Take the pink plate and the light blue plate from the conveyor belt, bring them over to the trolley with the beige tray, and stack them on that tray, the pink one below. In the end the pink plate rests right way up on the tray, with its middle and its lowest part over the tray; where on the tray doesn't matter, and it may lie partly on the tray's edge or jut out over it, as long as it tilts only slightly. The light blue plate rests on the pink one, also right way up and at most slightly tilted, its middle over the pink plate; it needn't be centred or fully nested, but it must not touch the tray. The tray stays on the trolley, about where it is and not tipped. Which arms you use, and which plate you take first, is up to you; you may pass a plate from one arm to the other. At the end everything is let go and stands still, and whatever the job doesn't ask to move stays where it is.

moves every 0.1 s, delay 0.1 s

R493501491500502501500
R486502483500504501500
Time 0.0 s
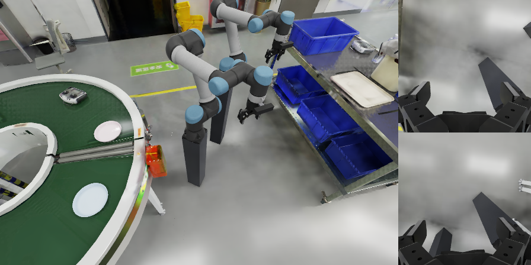C554 R567689405501600499407500464085 L631687541502600500408502460085

R471504467499508502492
R459506454499511503492
R442509443499515505486
R430512435499517506486
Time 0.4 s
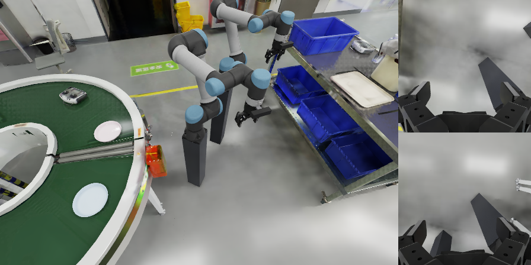C554 R561689398499600498405499469082 L631687541502600500408502460085

R419514434499519506485
R412515434500520507487
R406516438500521507485
R402516442500521507487
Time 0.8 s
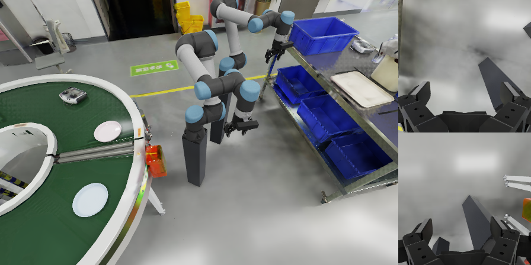C554 R543691382494600497402494484068 L631687541502600500408502460085

R398517448501521507485
R396517453501521507487
R393518460501521506486
R391518465501521506487
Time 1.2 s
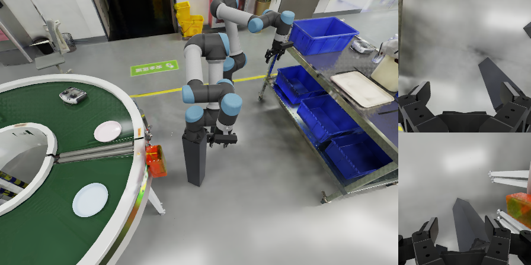C554 R520695368488599499401488501055 L631687541502600500408502460085

R389519471502521506486
R388519475502521506487
R387520481503521506485
R386520486503521506487
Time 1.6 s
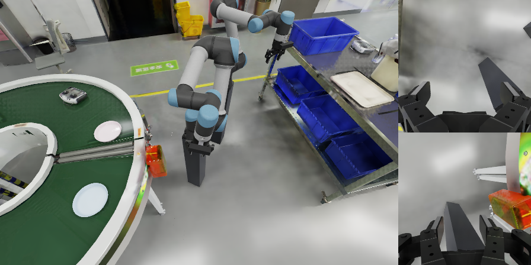C554 R493698360483599502403483519043 L631687541502600500408502460085

R386520492503521506485
R386520497503521506487
R386520503503521506488
R386520507504521506489
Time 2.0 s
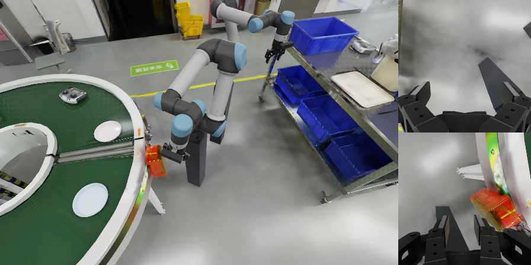C554 R466702357479598507409478535029 L631687541502600500408502460085

R386520513504521506494
R387519517504521505500
R388519522504521505500
R388519526504521505500
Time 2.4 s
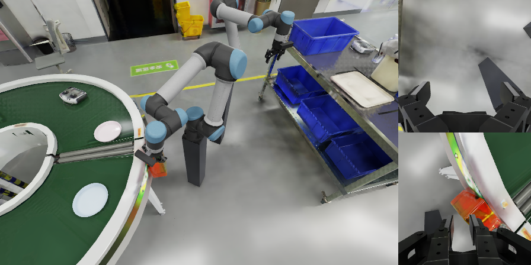C554 R439707359476596514418472550021 L631687541502600500408502460085

R390518532504521505500
R391518536505521505500
R393518542505521504500
R395517547505522504500
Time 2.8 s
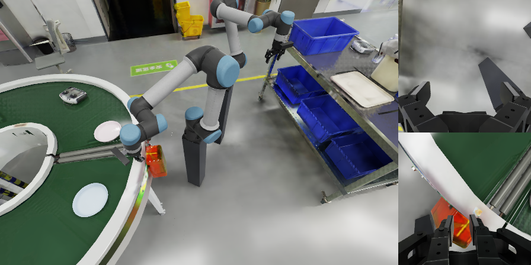C554 R412711366475595521429467562021 L631687541502600500408502460085

R398518553505521504500
R400518557505521504500
R404521562506521504500
R407523566506521503500
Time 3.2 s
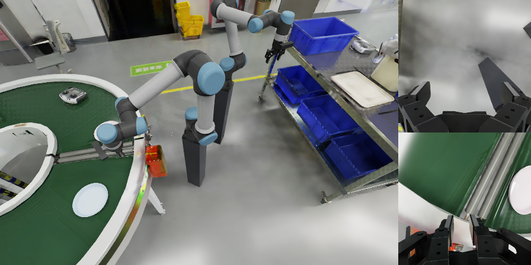C554 R388715377476593529442462572021 L631687541502600500408502460085

R413527571506521503500
R417531575506521503500
R424539578506520502500
R430546579506520502500
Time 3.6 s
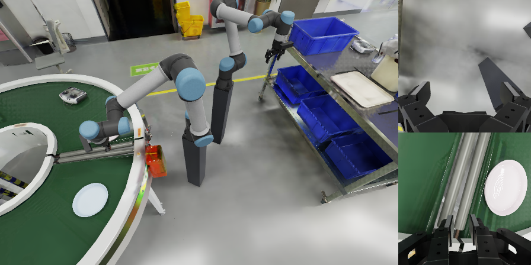C554 R366721394479590537456457579021 L631687541502600500408502460085

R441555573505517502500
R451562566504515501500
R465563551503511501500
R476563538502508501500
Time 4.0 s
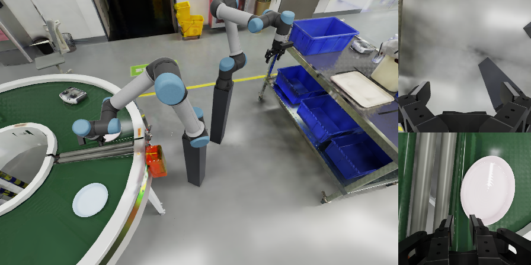C554 R351733411484588544469453583021 L631687541502600500408502460085

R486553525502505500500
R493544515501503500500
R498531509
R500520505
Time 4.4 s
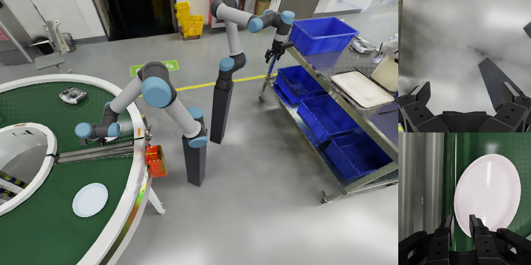C554 R346745418485588546474452584021 L631687541502600500408502460085

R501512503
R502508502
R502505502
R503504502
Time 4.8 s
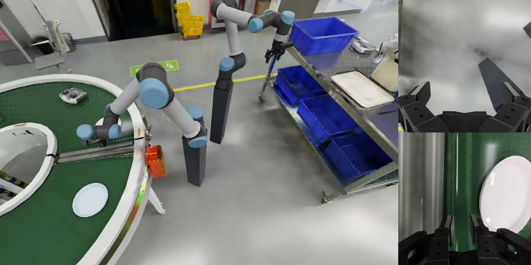C554 R346748419485588546474452584021 L631687541502600500408502460085

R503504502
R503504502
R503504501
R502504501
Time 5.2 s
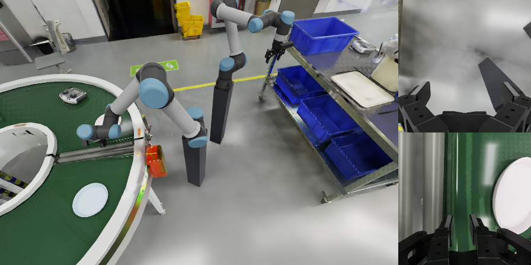C554 R346748419485588546474452584021 L631687541502600500408502460085

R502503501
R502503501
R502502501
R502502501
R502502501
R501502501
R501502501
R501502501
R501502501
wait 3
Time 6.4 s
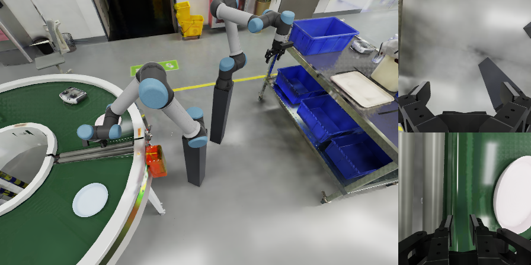C554 R346749419486588546474452584021 L631687541502600500408502460085

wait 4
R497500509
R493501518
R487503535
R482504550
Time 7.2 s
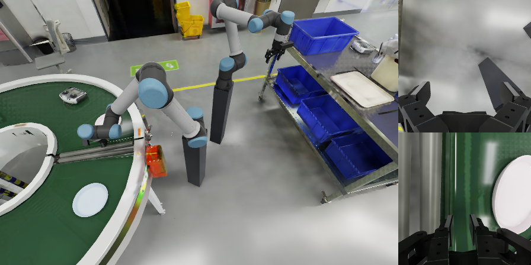C554 R346750421486588546474452584021 L631687541502600500408502460085

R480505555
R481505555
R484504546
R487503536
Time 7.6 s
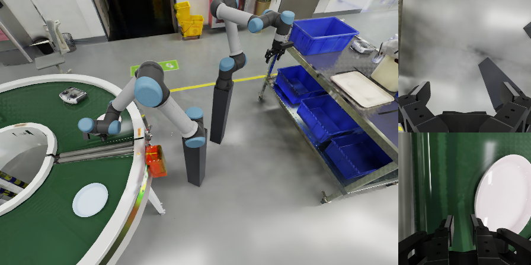C554 R342751433486588546474452584021 L631687541502600500408502460085

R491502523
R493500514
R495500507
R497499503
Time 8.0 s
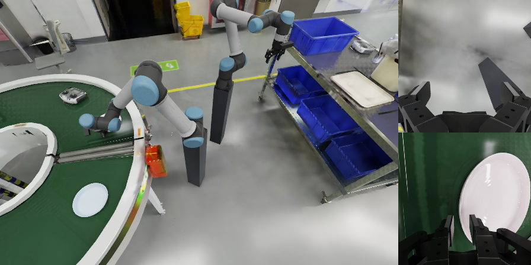C554 R340752440486588546474452584021 L631687541502600500408502460085

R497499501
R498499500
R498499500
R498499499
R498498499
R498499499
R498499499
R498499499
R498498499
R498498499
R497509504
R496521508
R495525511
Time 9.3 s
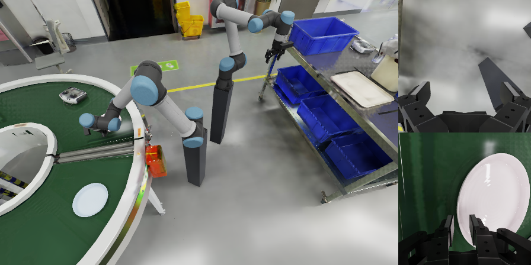C554 R339752441486588546474452584021 L631687541502600500408502460085

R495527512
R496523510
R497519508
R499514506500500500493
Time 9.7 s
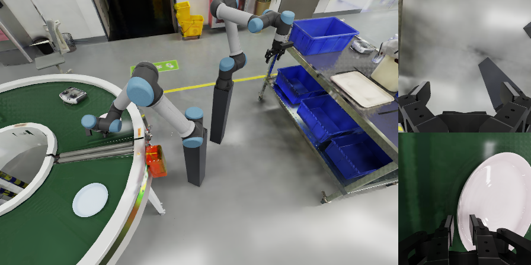C554 R338758444486588546474452584021 L631687541502600500408502460085

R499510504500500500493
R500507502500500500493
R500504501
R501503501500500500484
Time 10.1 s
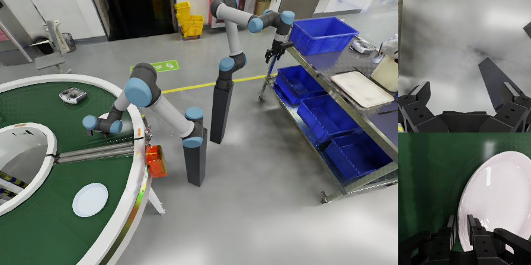C554 R337761445486588546474452584015 L631687541502600500408502460085

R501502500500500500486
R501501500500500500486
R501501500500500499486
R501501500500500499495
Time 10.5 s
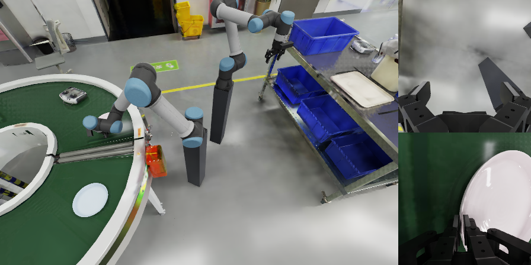C554 R337761445486587546474452584005 L631687541502600500408502460085

hold
R500496500
R500491500
R500480500
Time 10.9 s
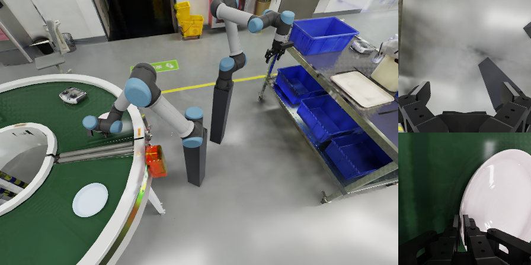C554 R338761445486588546474452584005 L631687541502600500408502460085

R500469500
R499463500
R499461500
R499466500
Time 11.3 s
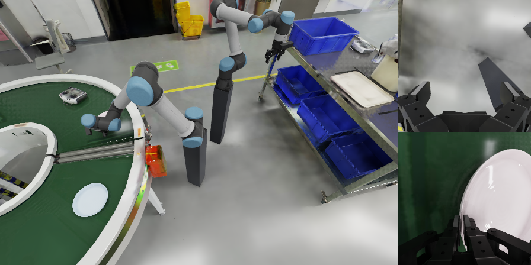C554 R338756445487588546474452584005 L631687541502600500408502460085

R499471500
R499479500
R499486500
R499490500
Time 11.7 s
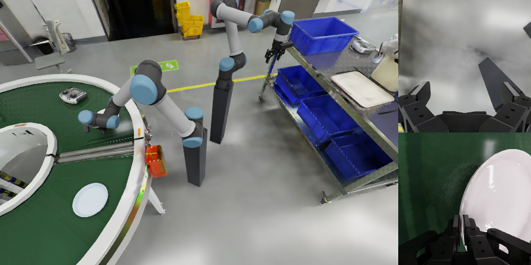C554 R338750445487588546473452584005 L631687541502600500408502460085

R498493500
R498494500
R498495500
R498495500
R499495500
R499496500
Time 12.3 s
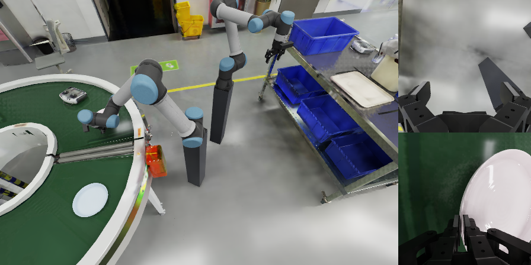C554 R338749445487588546474452584005 L631687541502600500408502460085

R499497500
R499498500
R499498500
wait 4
R501488499
R502478497
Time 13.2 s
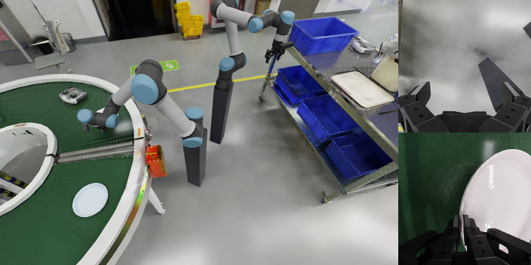C554 R337748445487588546474452584005 L631687541502600500408502460085

R507462484500502501496
R511449472500503501496
R521445451500505500496
R529445433500506500496
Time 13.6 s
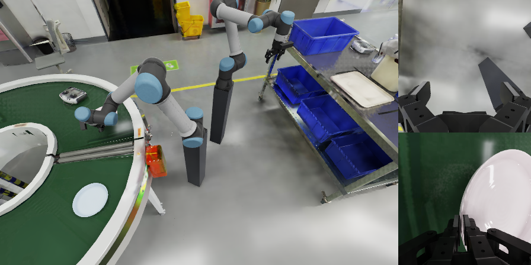C554 R339740442487588546475452584005 L631687541502600500408502460085

R540452420500508500496
R547460411500509500496
R555469408500509500496
R560476407500510500496
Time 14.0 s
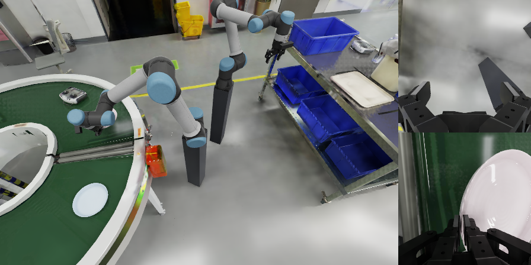C554 R347728424490588547480452585005 L631687541502600500408502460085

R566482409500510500496
R571487410500510501496
R576490414500510501496
R580493417500510500496
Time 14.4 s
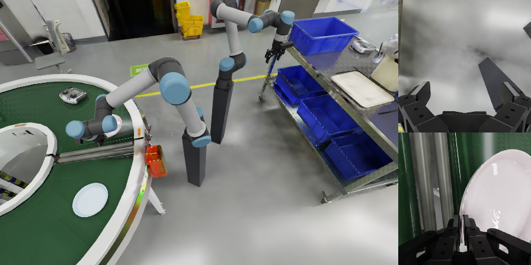C554 R362723402494588548487452587005 L631687541502600500408502460085

R584495421500510500496
R588496425500510500496
R592496429500510500496
R595496433500510500496
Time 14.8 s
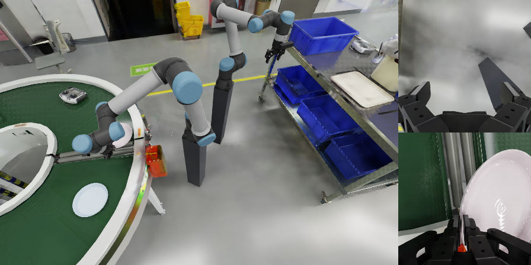C554 R381721382497588548495452588005 L631687541502600500408502460085

R599496438500510500496
R602496443500510500496
R604497449500510500496
R606497453500509500496
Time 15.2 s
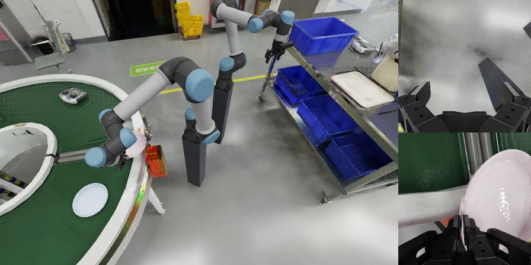C554 R403720366501588548503452588005 L631687541502600500408502460085

R609497459501509500496
R611497463501510499496
R613497469501510499496
R614497473501510499496
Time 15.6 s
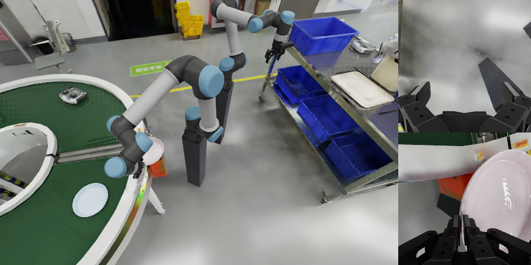C554 R429719355504588548510452587005 L631687541502600500408502460085

R615497479500510500496
R615497483500510500496
R616497489500510500496 L498501490499499501500
R617497494500510500496 L497502480499497502500
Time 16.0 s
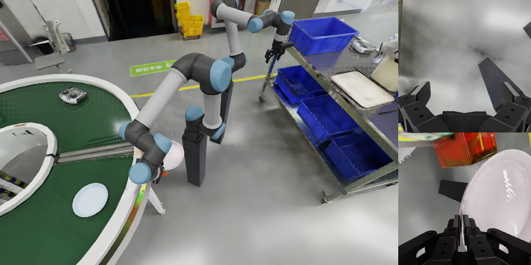C554 R456718348508588547517452586005 L631687541502600500408502460085

R617497500501510500496 L494504461498494505500
R617497505501510499496 L491506444497492507500
R617497511501510499496 L489507426495489509500
R616497516501510499496 L487509413494488510500
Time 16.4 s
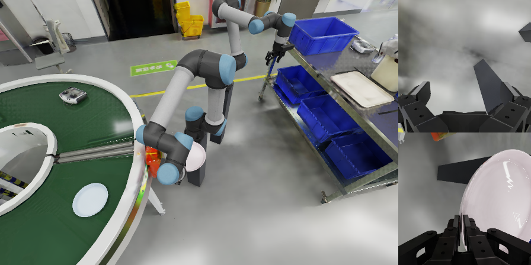C554 R483716347512588546524453585005 L630689533499600499410498457085

R615497522501510500496 L485509405493486511491
R614497527501510500496 L484510400493486512491
R612498532501510500496 L483510397492486512477
R611498537501510500496 L483510396492485512477
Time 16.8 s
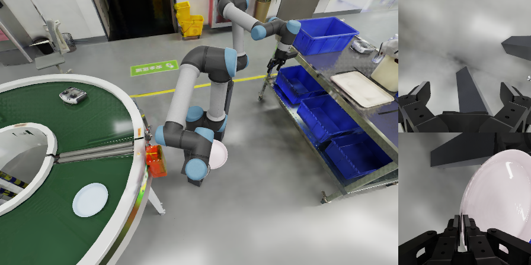C554 R511715350516588545531452582005 L626691512490599493416488447082

R609498543501510500496 L483510395492485511468
R607498547500510500496 L483511395491485511471
R604498553500510500496 L483511395491485511465
R601498557500510500496 L483511395490485510470
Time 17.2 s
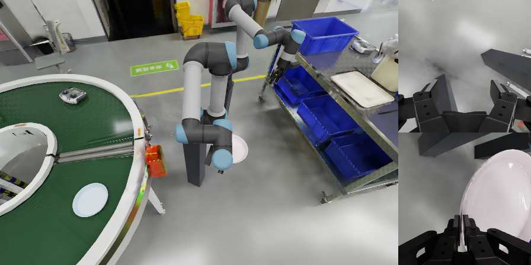C554 R537714359519588544538452579005 L622694487482597485425476438057

R598498563501510500496 L483512395490485510468
R596498567501510500496 L483513395490486510474
R588499568501509499496 L484513401490486509483
R581499568501509499496 L484514406490487509489
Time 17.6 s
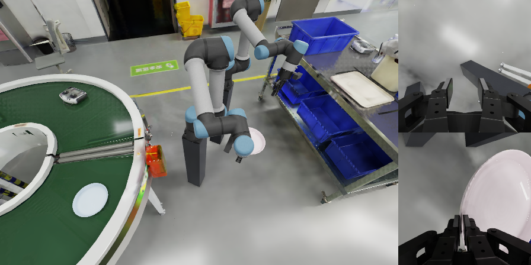C554 R561713373523588542545453576005 L618697463476594475436465432029

R568499562501508499496 L486514418491489507500
R557500556500507500496 L488514429492490506500
R543500545500505500496 L491513446494493505500
R533501535500504500496 L493513459496495503500
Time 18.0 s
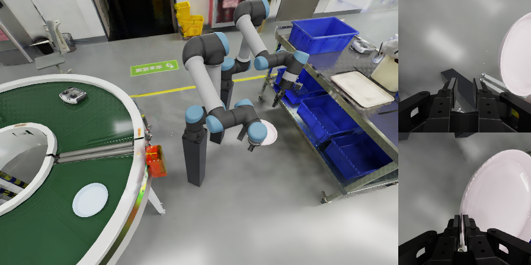C554 R579713387526588540550452573005 L615700443473590466445457428021

R521501524 L495509473497497502500
R513501515 L497506483
R507502509 L498503490
R504502505 L499501494
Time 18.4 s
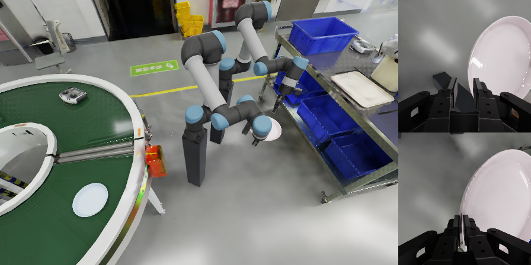C554 R585712394527588539552453571005 L614703436473589462449454428021

R502502503 L499500496
R501502502 L499500497
R501502502
R501502502
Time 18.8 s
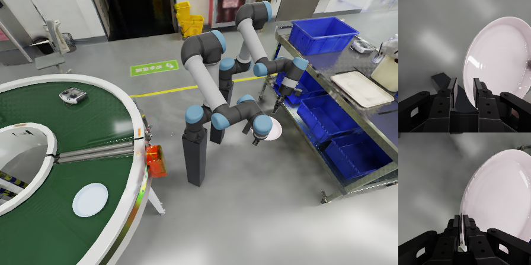C554 R585712394527588539552453571005 L613703434473588462449453428021

R501502502
R500502501
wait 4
L498511497
L497522493
L495527490
L494530490
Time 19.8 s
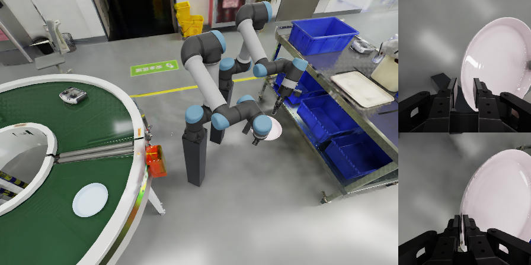C554 R585713395527588539552452571005 L613705433473588462449453428021

L494526491
L495521493
L496516496
L497512497
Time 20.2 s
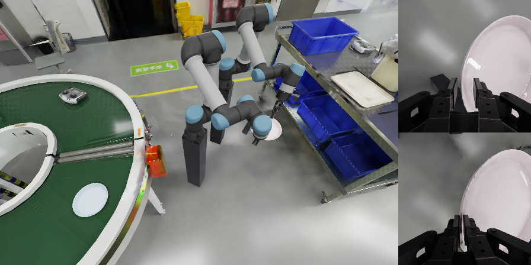C554 R585713394527588539552452571005 L612710431473588461449453428021

L498509499
L499507500
L500505500500500501479
L500504501500500501479
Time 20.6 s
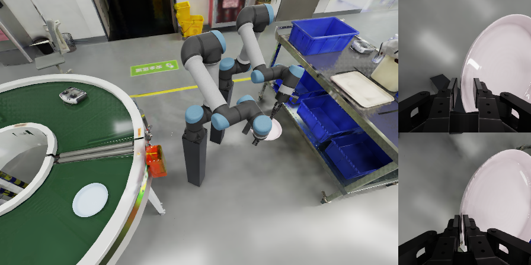C554 R585713394527588539552452571005 L611712430473588461449453428021

L500504501501500501479
L500503501
L501503501501499500488
R501499502 L501502502
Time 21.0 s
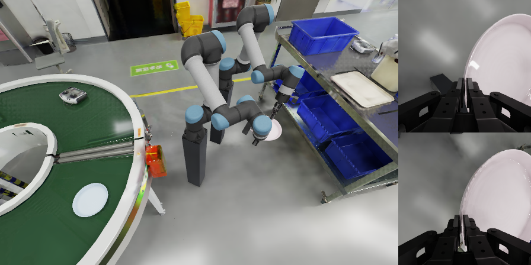C554 R585713394527588539552453571005 L611713430472588462449453428004

R501499502 L501502502
L501502502
L501502502
L501502502
L501501502
hold
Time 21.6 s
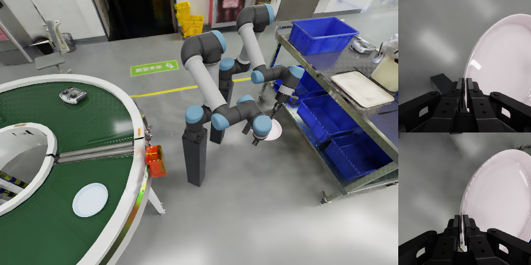C554 R585713394527588539552452571005 L611713431472588462449453428004

hold
hold
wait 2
R500499499500500500517
R500499499500500500517
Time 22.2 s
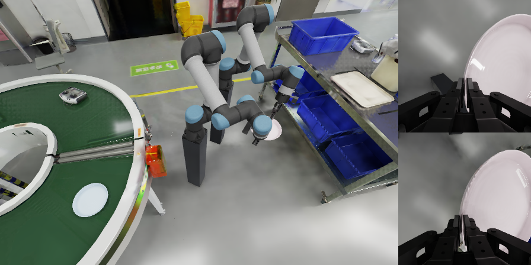C554 R585713395527588540552452571005 L612713431472588462449453428004

R500499499500500500517
R500500499500500500517
R499497498500500500509
R498495496
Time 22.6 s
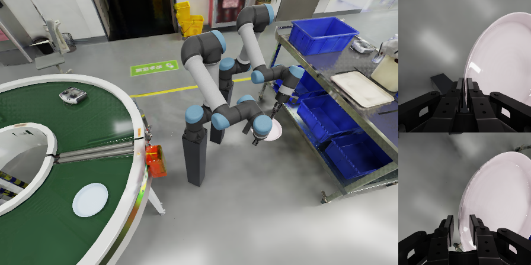C554 R585713395527588540552452571021 L612713431472588462449453428004

R496487493
R494481491
R486479486500499500500 L509500505500498500496
R478479483500498500500 L518500511500495500496
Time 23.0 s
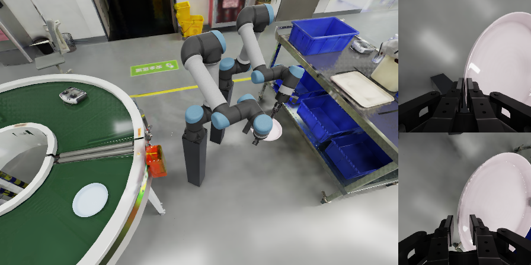C554 R585710394527588540551452571021 L612713431472588462449453428004

R460484476500495500500 L535500522500490500496
R445488470499493500500 L550501532500485500496
R427494463499490500500 L566501542500480500496
R414498458499488500500 L578501550500477500496
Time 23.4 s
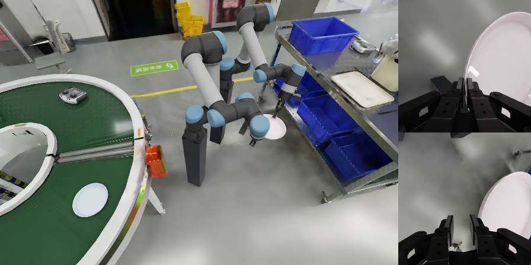C554 R577706389526587541549452572021 L619713435475588460455453424004

R404501455500487500500 L585501555500475500496
R399504454500486500500 L590501559500473500496
R396506454500485500500 L592501560500473500496
R394507454500485500500 L593501561501472500496
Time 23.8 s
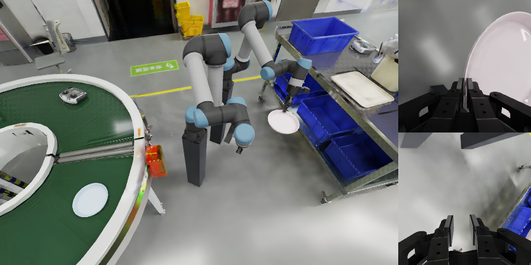C554 R556706378522588543541452577021 L639713448484588456471453417004

R394509455500485500500 L593501561501472499496
R393510455500485500500 L593501562501472499496
R393510456500485501500 L593502561501472500496
R393511456500485501500 L594502561501472500496
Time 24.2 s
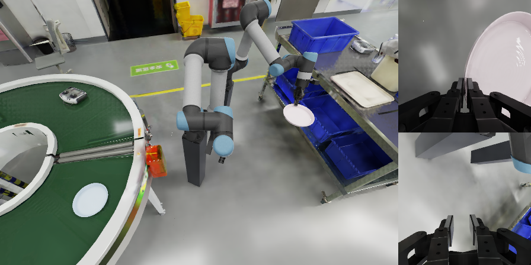C554 R531707368517588545531452582021 L661713462495588453491453412004

R393511456501485501500 L594502561501472500496
R392511456501485500500 L595502561501472500496
R392511456501485500500 L595502561500472500496
R392511456500485500500 L595502561500472500496
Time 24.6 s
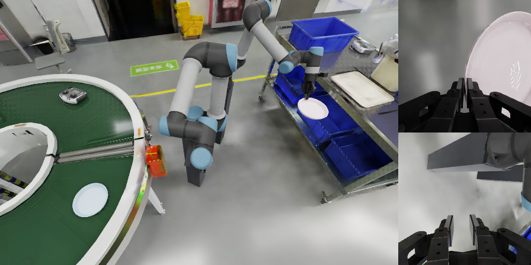C554 R506710357511588547520452585021 L684713476506589454511454412004

R391512456500485500500 L595503561500472500496
R391512456500485500500 L595503561501472500496
R391512457500485500500 L595503561501472500496
R391512457500485500500 L595503561501472500496
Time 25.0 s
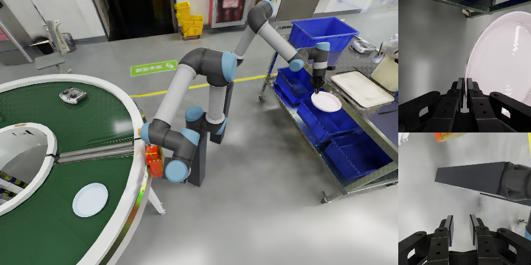C554 R481712347505588548509452587021 L707713491516589456531453417004

R391512457500485500500 L594503562501472500496
R391512457501485501500 L594503562501472501496
R391512457501485501500 L594504562501472501496
R391512458501485501500 L594504562501472501496
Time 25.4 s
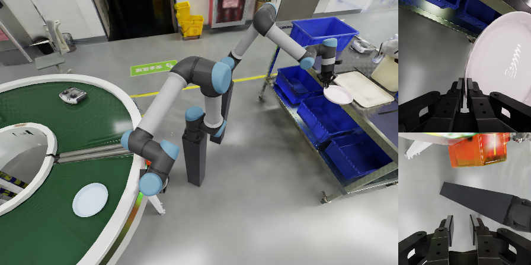C554 R455714337499588548498452588021 L729712505526589462550454427004

R391512458500485500500 L594505562501472501496
R391512458500485500500 L594506562501472501496
R391513458500485500500 L593507562501473501496
R391514459501485500500 L593509562501473501496
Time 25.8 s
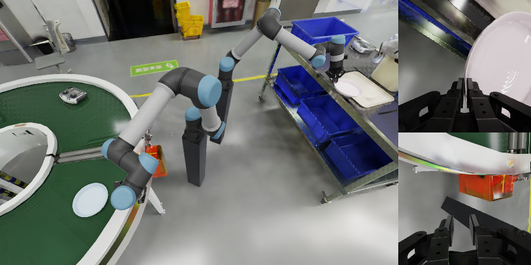C554 R430717326493588547487452587021 L752712520534589469566454440004

R391517459501485501500 L593511563501473501496
R392520460501485501500 L593514563500472501496
R393525460501486501500 L588518559500473500496
R394530461500486500500 L582522556500475500496
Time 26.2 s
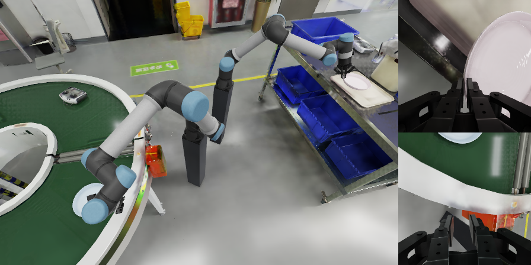C554 R404720316488588546476452584021 L775714534540589478578455456004

R396539463500486500500 L569526548501479501496
R399546464500487500500 L558530540501482501496
R410555469501488500500 L541530529501487501496
R421563474501490500500 L528530520501491501496
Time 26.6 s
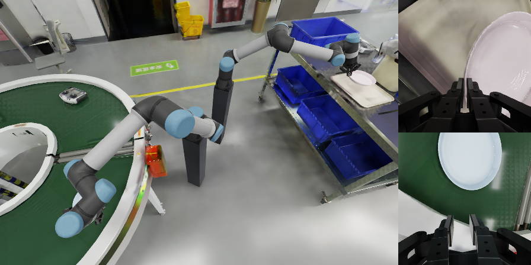C554 R380728307483588544466452581021 L792718546543589486584454471004

R440564481501492501500 L516524512500495501496
R456563487501494501500 L509518507
R471553493501496501500 L504513504
R482544497 L502509502
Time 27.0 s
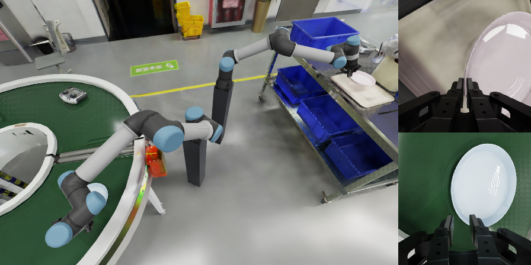C554 R365742301479588543461452578021 L798723549544589488586455476004

R489531500 L501507501
R493520501 L501506501
R495513502 L501506501
R497508503 L501506500
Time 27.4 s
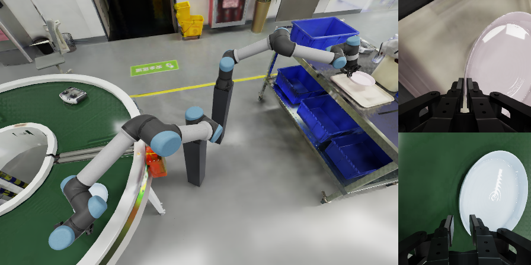C554 R362750300478588543460452578021 L798723549544589488586455476004

R497506503 L500506500
R498505503 L500505500
R498505503 L500505500
R498505503 L500505500
R498505503 L500505500
R498505503 L500505500
R498505503 L500505500
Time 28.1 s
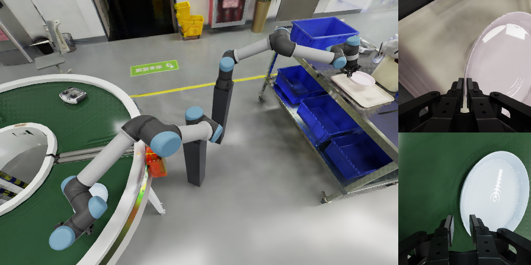C554 R362750300478588543460452578021 L798724550544589488586455476004

R498504503 L500505500
R499503502 L500504500
L500502500
hold
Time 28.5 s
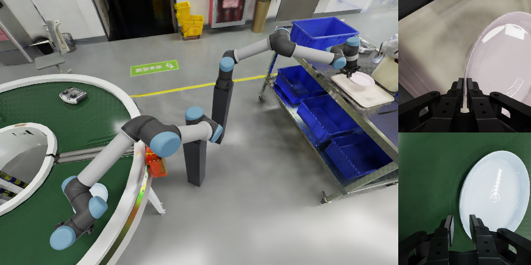C554 R361751301478587544460451577021 L798725550543589488586455476004

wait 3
R494510504 L500508500501500498496
R487522510 L501517500
R486527512 L501527500501500496496
R487528513 L500533500501500496496
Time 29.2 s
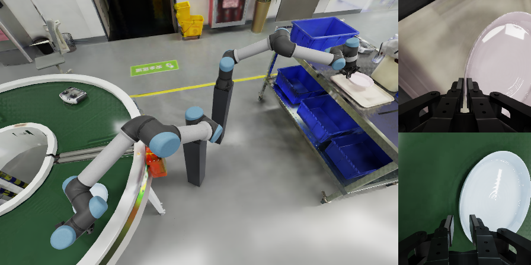C554 R360754302478587544460451577021 L798727550544589489586455476004

R491524511 L500533499500500496496
R494519509 L499531498500501497496
R496514506500500500493 L499525498
R497510504500500500493 L499520497
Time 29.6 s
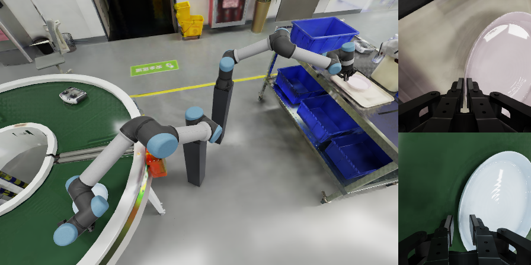C554 R358760305478587543460451577021 L798734550547588489585452477004

R498506503500500500493 L499515497
R499504502 L499511497
R499502501500500500484 L499507497500500500514
R500502501500500500486 L499504497500500500511
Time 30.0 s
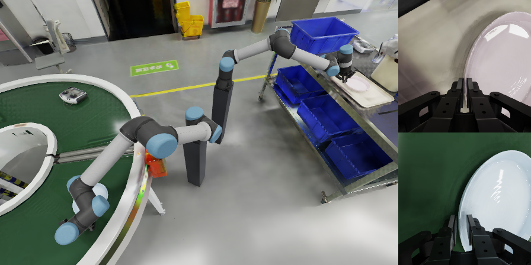C554 R357761306478587543460451577014 L798738550547587489584452476004

R500501500500500500486 L499503497500500500511
R500501500500500500486 L499502497500500500511
R500500500500500500495 L498500497500501500511
R500500500500500500495 L497497498500501500505
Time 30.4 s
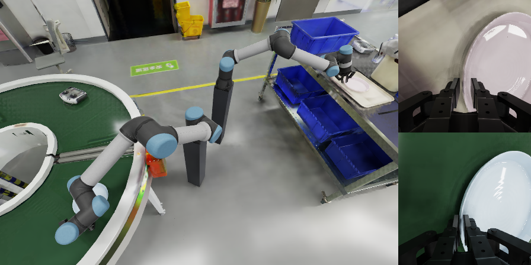C554 R357762306478587543460451577005 L798738551547587489584451477016

R500496500500500500495 L494489498500501500506
R500491500 L491480499500500500506
R500480500 L489469499
R500469500 L488462499
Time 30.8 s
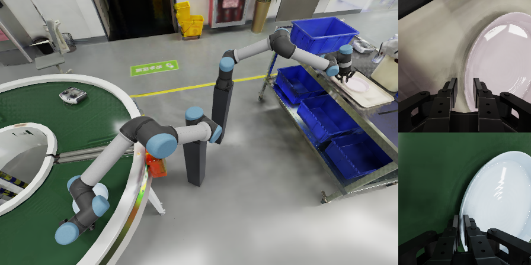C554 R357761306478587544460451577005 L797737551547588489584452476021

R499462500 L490461499
R499459499 L492463498
R499464499 L495470498
R499469499 L497476497
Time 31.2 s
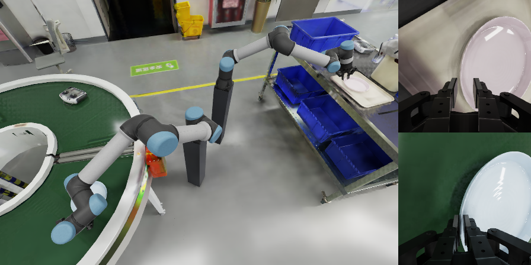C554 R357755306478587544459451577005 L795729551547588489585452477021

R499477499 L498482497
R499483499 L499486497
R499488499 L499489497
R499491499 L499491497
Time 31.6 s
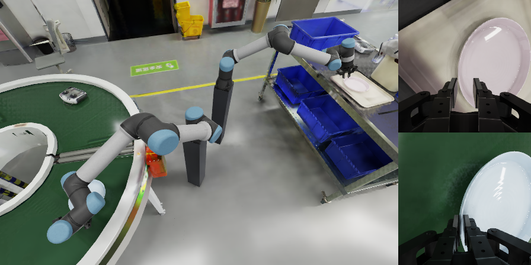C554 R357750306478587544459451577005 L795726551547588489585452477021

R499493499 L500492496
R499495499 L500492496
R499497499 L500492496
L500493497
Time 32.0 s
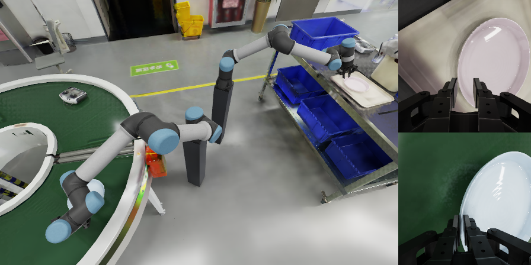C554 R357748306478587543460451577005 L795726551547588489585452477021

L499493497
L499494497
R500502500 L499494497
R500502500 L499495498
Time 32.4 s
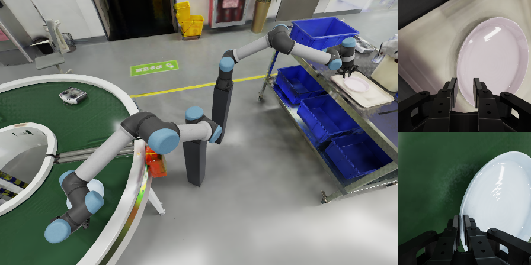C554 R357748306478587543460451578005 L795725551547588489585452477021

R500502500 L499496498
R500502500 L500497498
R500502500 L500498499
R500503501
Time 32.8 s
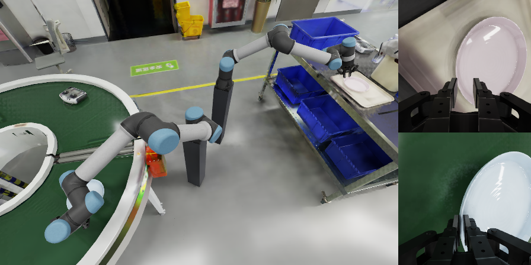C554 R357748306478587543460451578005 L794724551547588489584452476021

R500503501
R500503501
R502492500 L496490498500502500500
R504481500 L493480495
R518464500500503499495 L477470484500508500500
R531448500500504500495 L462464474500512500500
R554442501500507500495 L442464461500518500500
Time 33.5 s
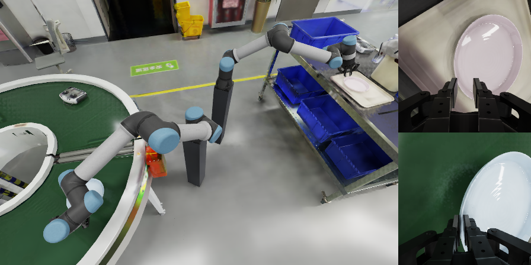C554 R358744306479587544460451578005 L792720549547587488584451474021

R573440502500509500495 L427466452500523500500
R590448506500511500495 L416472445500526501500
R601455510500513500495 L409477441500528501500
R608465515500513500495 L405482439500529501500
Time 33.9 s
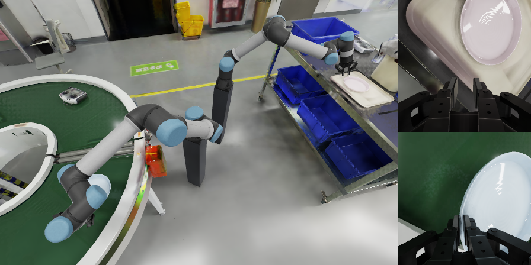C554 R373731306482587545466451580005 L777712538544588480578452460021

R612472519500514500495 L403486438500530500500
R614479522500514500495 L402489437500530500500
R615484525500514500495 L402492437500530500500
R615487528500514500495 L402494437500530500500
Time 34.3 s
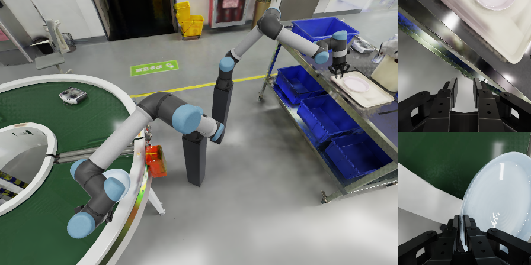C554 R399724310487587547475451584005 L754707524538588470566452443021

R614490530500515500495 L402495437500530501500
R614492532500515500495 L402495437500530501500
R613493534500515499495 L401495436500530501500
R613493536500515499495 L401495437500530501500
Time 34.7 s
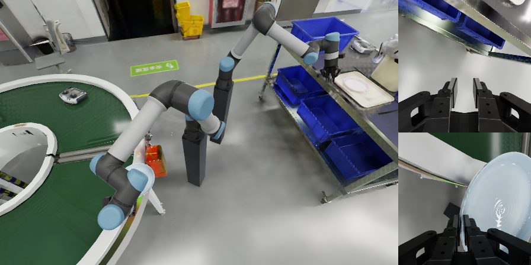C554 R426721316493587548486451586005 L730706508529588462550452428021

R612494538500514499495 L401495437500530501500
R612494540500514500495 L401496437500530501500
R611494541500514500495 L402496438500530501500
R610494543500514500495 L402496438500530501500
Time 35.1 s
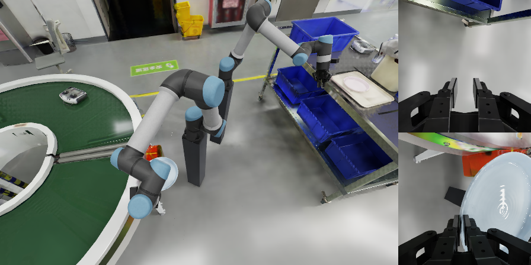C554 R453720324499587548496452587005 L706704493518588456531452418021

R610494544500515500495 L402496438500530501500
R609494546500515500495 L401496438500530501500
R608494547500515499495 L401496438500530501500
R608494549501515499495 L401497438500530501500
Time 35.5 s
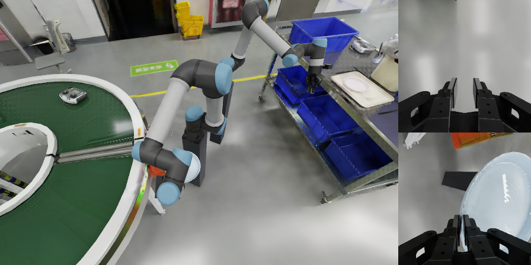C554 R479719333505588548507452587005 L683702478506588453510452413021

R607494550501514499495 L401497438501530500500
R606494552501514499495 L401497438501530500500
R606494553500514500495 L401497439501530500500
R605495555500514500495 L401498439501530501500
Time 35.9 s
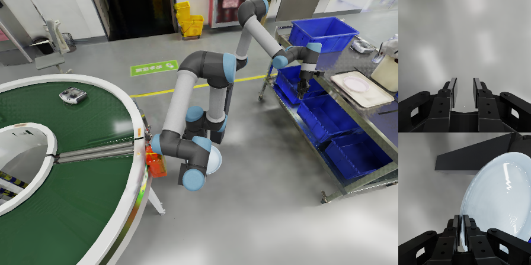C554 R505717344511587547517451586005 L659701462494588453488452413021

R604495556500515500495 L401499439501530501500
R602495558500515500495 L406500442501529501500
R601495559500515499495 L411500444500528501500
R600494561500515499495 L422502451500524500500
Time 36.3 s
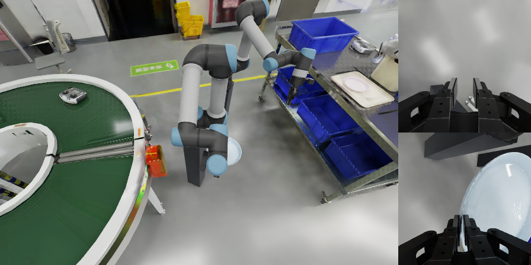C554 R530716356517587545527452583005 L635700448482588456467453418021

R599494563500514499495 L433505457500521500500
R597494565500514499495 L449508467501516500500
R596495567500514500495 L462510475501512500500
R589495567500514500495 L476509484501508501500
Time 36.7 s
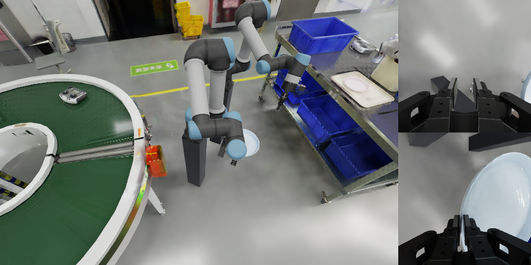C554 R554715370523587543537452579005 L618701438475588460453453426021

R583495566501513500495 L486507490501504501500
R571496560501511499495 L493505494
R560497554501510499495 L496504497
R546497544500508499495 L498504498
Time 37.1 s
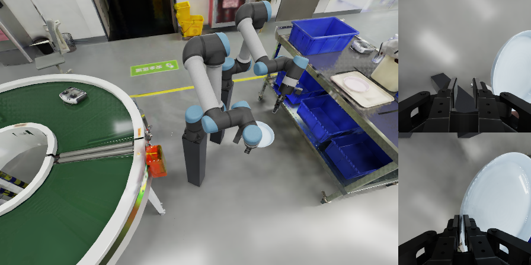C554 R574714385527587540546451575005 L614702435473588461449453428021

R534498535500506500495 L499504498
R522499524500504500495 L500503498
R513499515 L500503498
R507500509 L500503499
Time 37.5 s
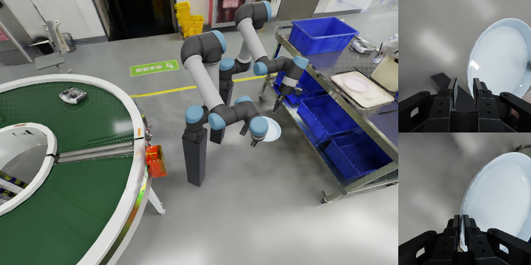C554 R583713393529587539550451572005 L614702435473588461449453428021

R503500505 L500503499
R502500503 L500504499
R501500503 L500504499
R501500502 L500503499
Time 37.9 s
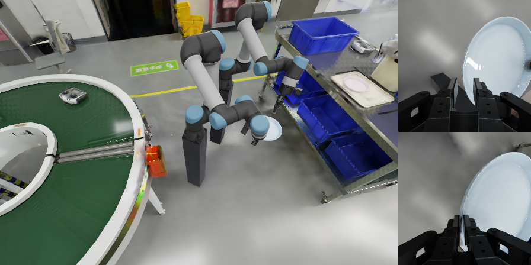C554 R585713395530587539550451571005 L614702435473588461449453428021

R501500502 L500503499
R500500502 L500503499
R500500502 L500504499
R500500502 L500504499
R500500502 L500503499
R500500502 L500503499
R500500502 L500503499
L500503499
L500502499
L500502499
L500502499
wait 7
L498513496
L497526491499500501500
L495531489
L494532489
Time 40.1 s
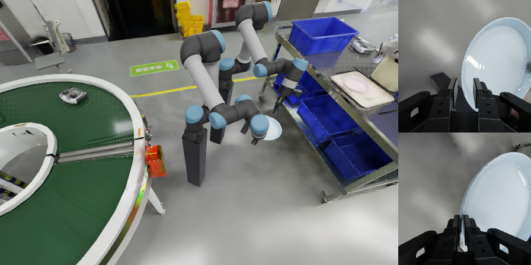C554 R585713395530587539550451571005 L613705434472588462450453428021

L494526491
L495521493
L496515495
L497511497
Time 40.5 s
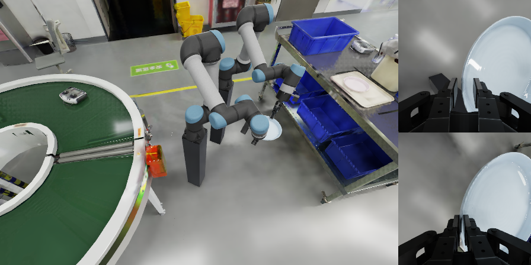C554 R585713395530587539550451571005 L612711431472588461450452428021

L498508499
L499505500
L499504501501500500479
L500503501501500500479
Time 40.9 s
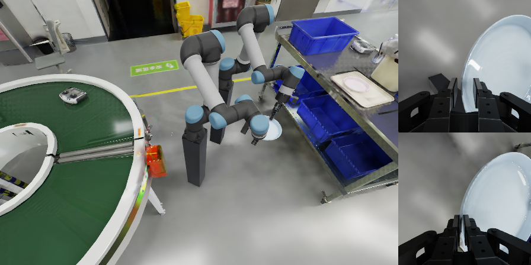C554 R585713395530587539550451571005 L611713430471588461450452428021

L500503501501500500479
L500502501
L500502500500500500489
L500501501
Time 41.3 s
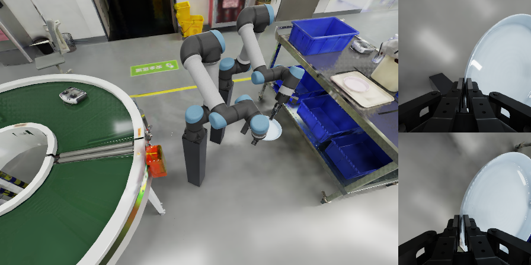C554 R585713395530587538550451571005 L611714431471588462450452428003

hold
R501500501500500500516
R500500501500500500516
R500500501500500500516
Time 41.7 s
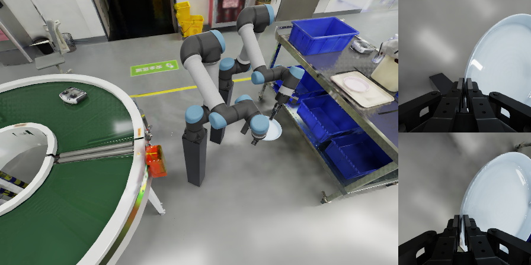C554 R585713395530587538550451571005 L611714431471588462450452428003

R500500501500500500516
R499497499500500500509
R499494498
R496487495
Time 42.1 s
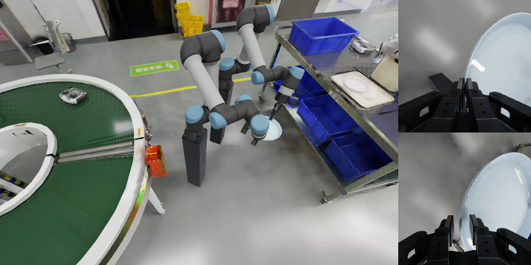C554 R585713395530587539550451571021 L611714431471588462450452428003

R494480492
R491471489 L510499506500498500497
R489464486 L519499512500495500497
R489465486 L537498523500490500497
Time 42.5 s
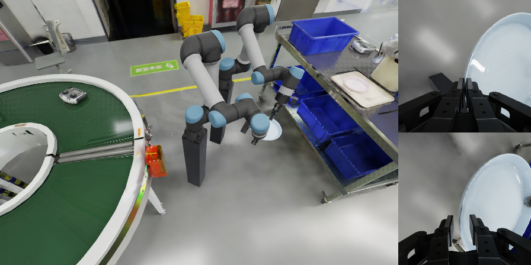C554 R584709393530587539550451571021 L612714431471588461450452428003

R490468487 L551498533500485500497
R492477490 L567498543500480500497
R494485494 L579498551500476499497
R496491496 L587498556500474499497
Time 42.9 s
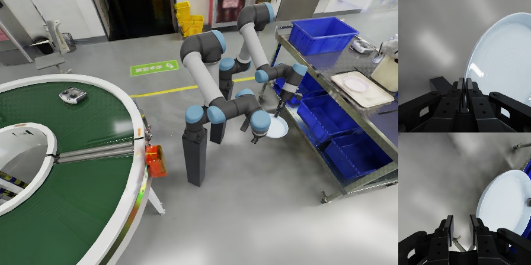C554 R581701390530587539550451571021 L623714438476588459458452423003

R497495498 L591498559500473499497
R498497499 L593498561500472500497
R499498499 L594498562500472500497
L594498562500472500497
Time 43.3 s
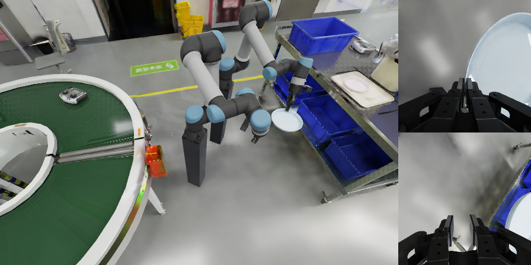C554 R581700390530587539550451571021 L644714451486588455476452415003

L594498563501472500497
L595498562501472500497
L595498562501472500497
L595499562501472500497
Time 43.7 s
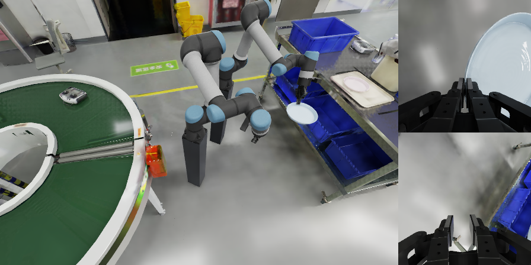C554 R581700390530587539550451571021 L667714466496588453496453412003

L595499562500472499497
L596499562500472499497
L596499562500472499497
L596499562500472500497
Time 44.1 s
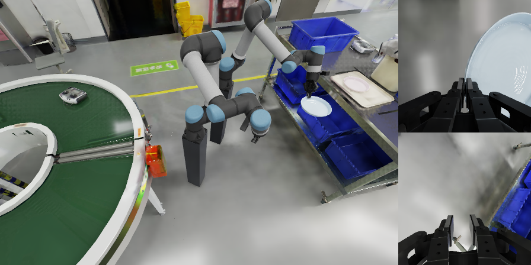C554 R581700390530587538550451571021 L690713481507588454516453413003

L596499562501472500497
L596499563501472500497
L596500563501471500497
L596500563501471500497
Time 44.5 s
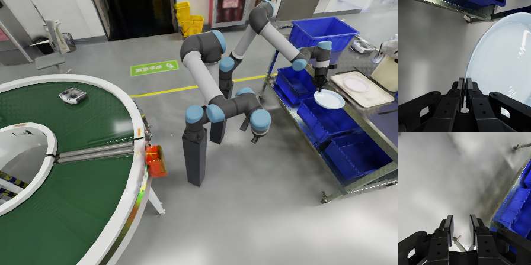C554 R581699390530587538550451571021 L713713495518588457536453419003

L595500563500471500497
L595500563500472501497
L595500564500472501497
L595501564501472501497
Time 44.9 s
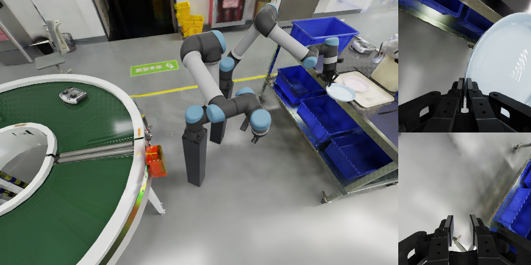C554 R581699390530587538550451571021 L736713510528588462554453430003

L595502564501472501497
L595504564501472500497
L594505564501472500497
L594508564500472500497
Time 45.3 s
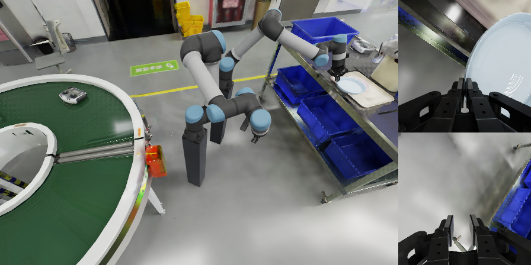C554 R581699390530587538550451571021 L758713524535589470569454444003

L594510564500472500497
L588514561500473501497
L583517558500475501497
L570522549500478501497
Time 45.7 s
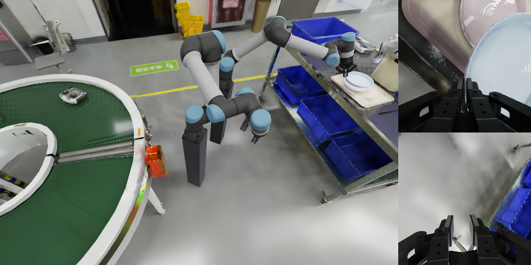C554 R581699390530587538550451571021 L781715539541589479580454461003

L559526542501482501497
L542527530501487500497
L528526521501491500497
L516520513500494500497
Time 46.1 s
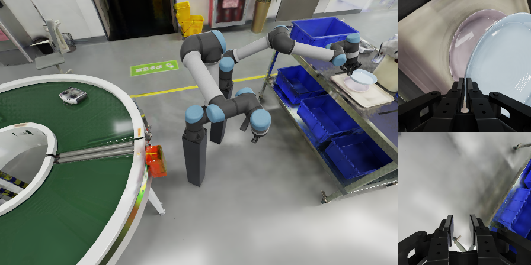C554 R581699390530587538550451571021 L796720549544589486585454473003

L509514507500497500497
L505509504
L503505502
L502503502
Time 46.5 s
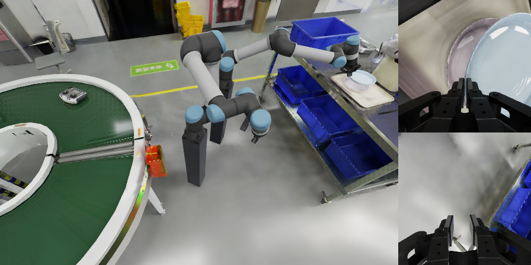C554 R581699390530587538550451571021 L799723551544589487586454476003

L502502501
L501502501
hold
hold
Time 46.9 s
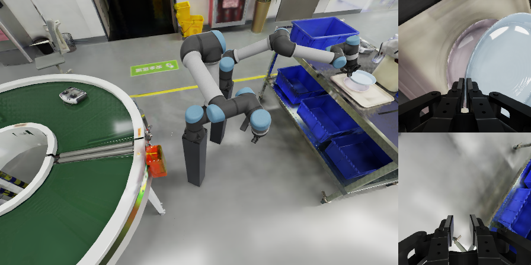C554 R581699390530587538550451571021 L799724551544589487586454476003

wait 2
L500508500501500501497
L500516500
L500523500501500502497
L500528499
L500528498
L500527498501500502497
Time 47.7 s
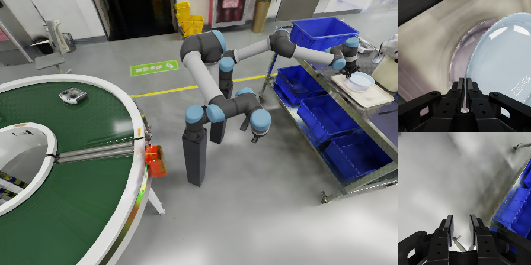C554 R581699390530587538550451571021 L799728552543589488586455476003

L499522498
L499517498
L499512498
L499509497
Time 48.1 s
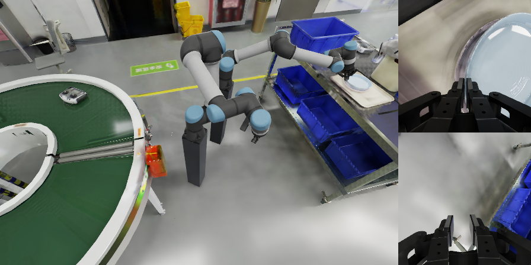C554 R581699390530587538550451571021 L799733552543590489587456476003

L499506497
L499504497
L499503497
L499502497
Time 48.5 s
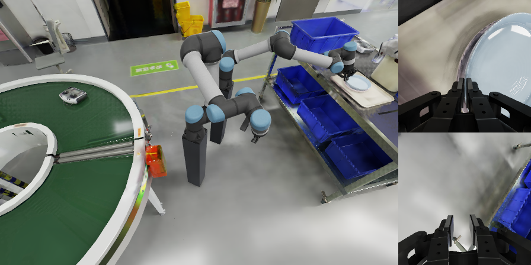C554 R581699390530587538550451571021 L799735552542590489587456476003

L499502497
L499502497
L500501498
hold
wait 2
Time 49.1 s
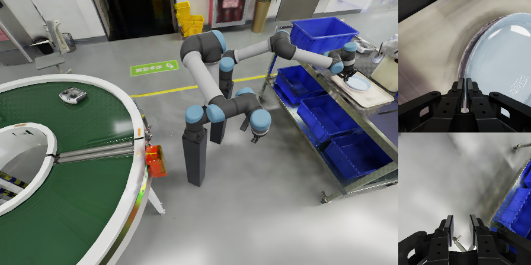C554 R581699390530587538550451571021 L799735551542590489587457476003

hold
L500499500500500500514
L500499500500500500512
L500499500500500500512
L500499500500500500512
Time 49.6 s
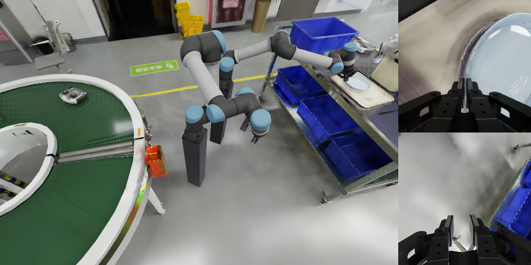C554 R581699390530587538550451571021 L799735551542590489587457476006

L499496500500500500512
L498494500500500500506
L495485501500500500506
L492477502500500500506
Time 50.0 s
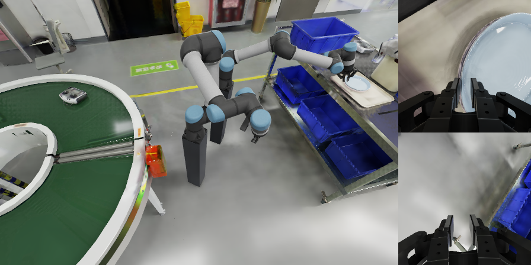C554 R581699390530587538550451571021 L799735551542590489587457476017

L490462502
L488450503
L488445503
L489443503
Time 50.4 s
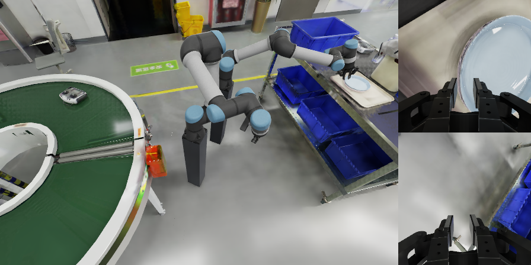C554 R581699390530587538550451571021 L797729552541590489587457476021

L491450502
L493457502
L495468501
L497477501
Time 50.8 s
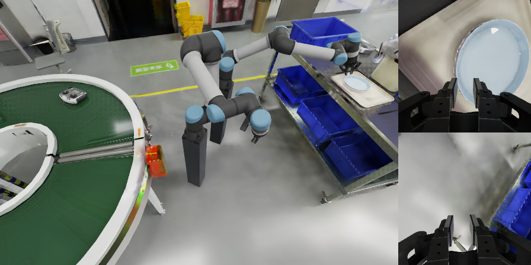C554 R581699390530587538550451571021 L795719552541591489587458476021

L498483500
L499487500
L500489500
L500490500
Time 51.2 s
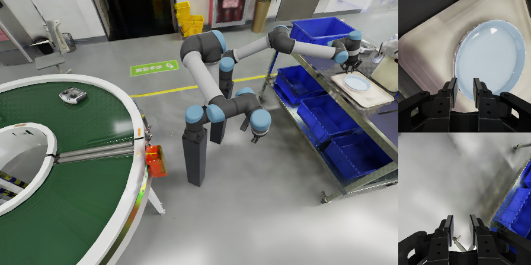C554 R581699390530587538550451571021 L794716552541591489587458476021

L500491500
L500493500
L500494500
L500494500
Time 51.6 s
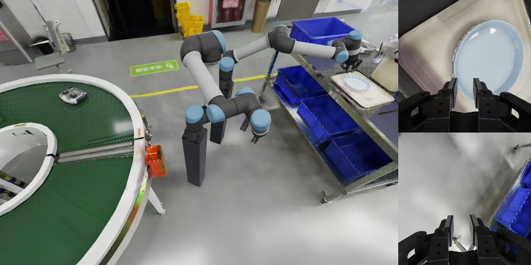C554 R581699390530587538550451571021 L795715552541590489587457476021

L500495500
L500496500
L500497500
L500498500
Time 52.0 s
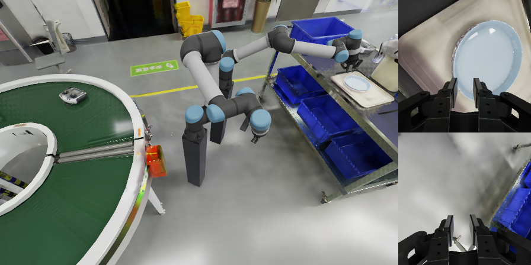C554 R581699390530587538550451571021 L795714552542590489587457476021

hold
hold
hold
hold
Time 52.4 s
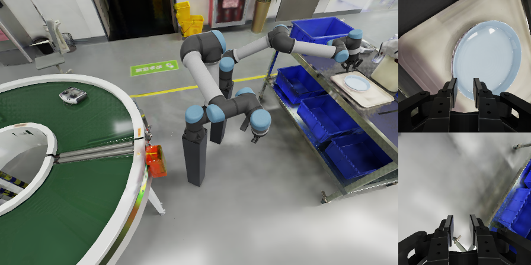C554 R581699390530587538550451571021 L794714552542590489587457476021

hold
hold
hold
hold
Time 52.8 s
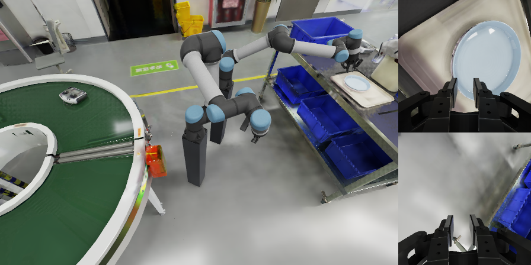C554 R581699390530587538550451571021 L794714552542590489587457476021

hold
hold
hold
hold
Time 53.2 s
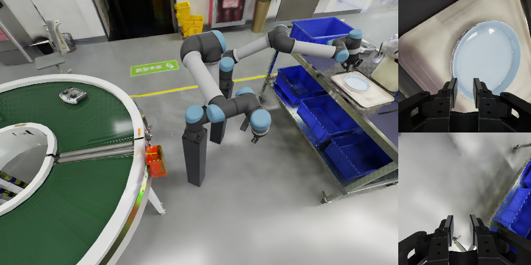C554 R581699390530587538550451571021 L795714552542590489587457476021

done
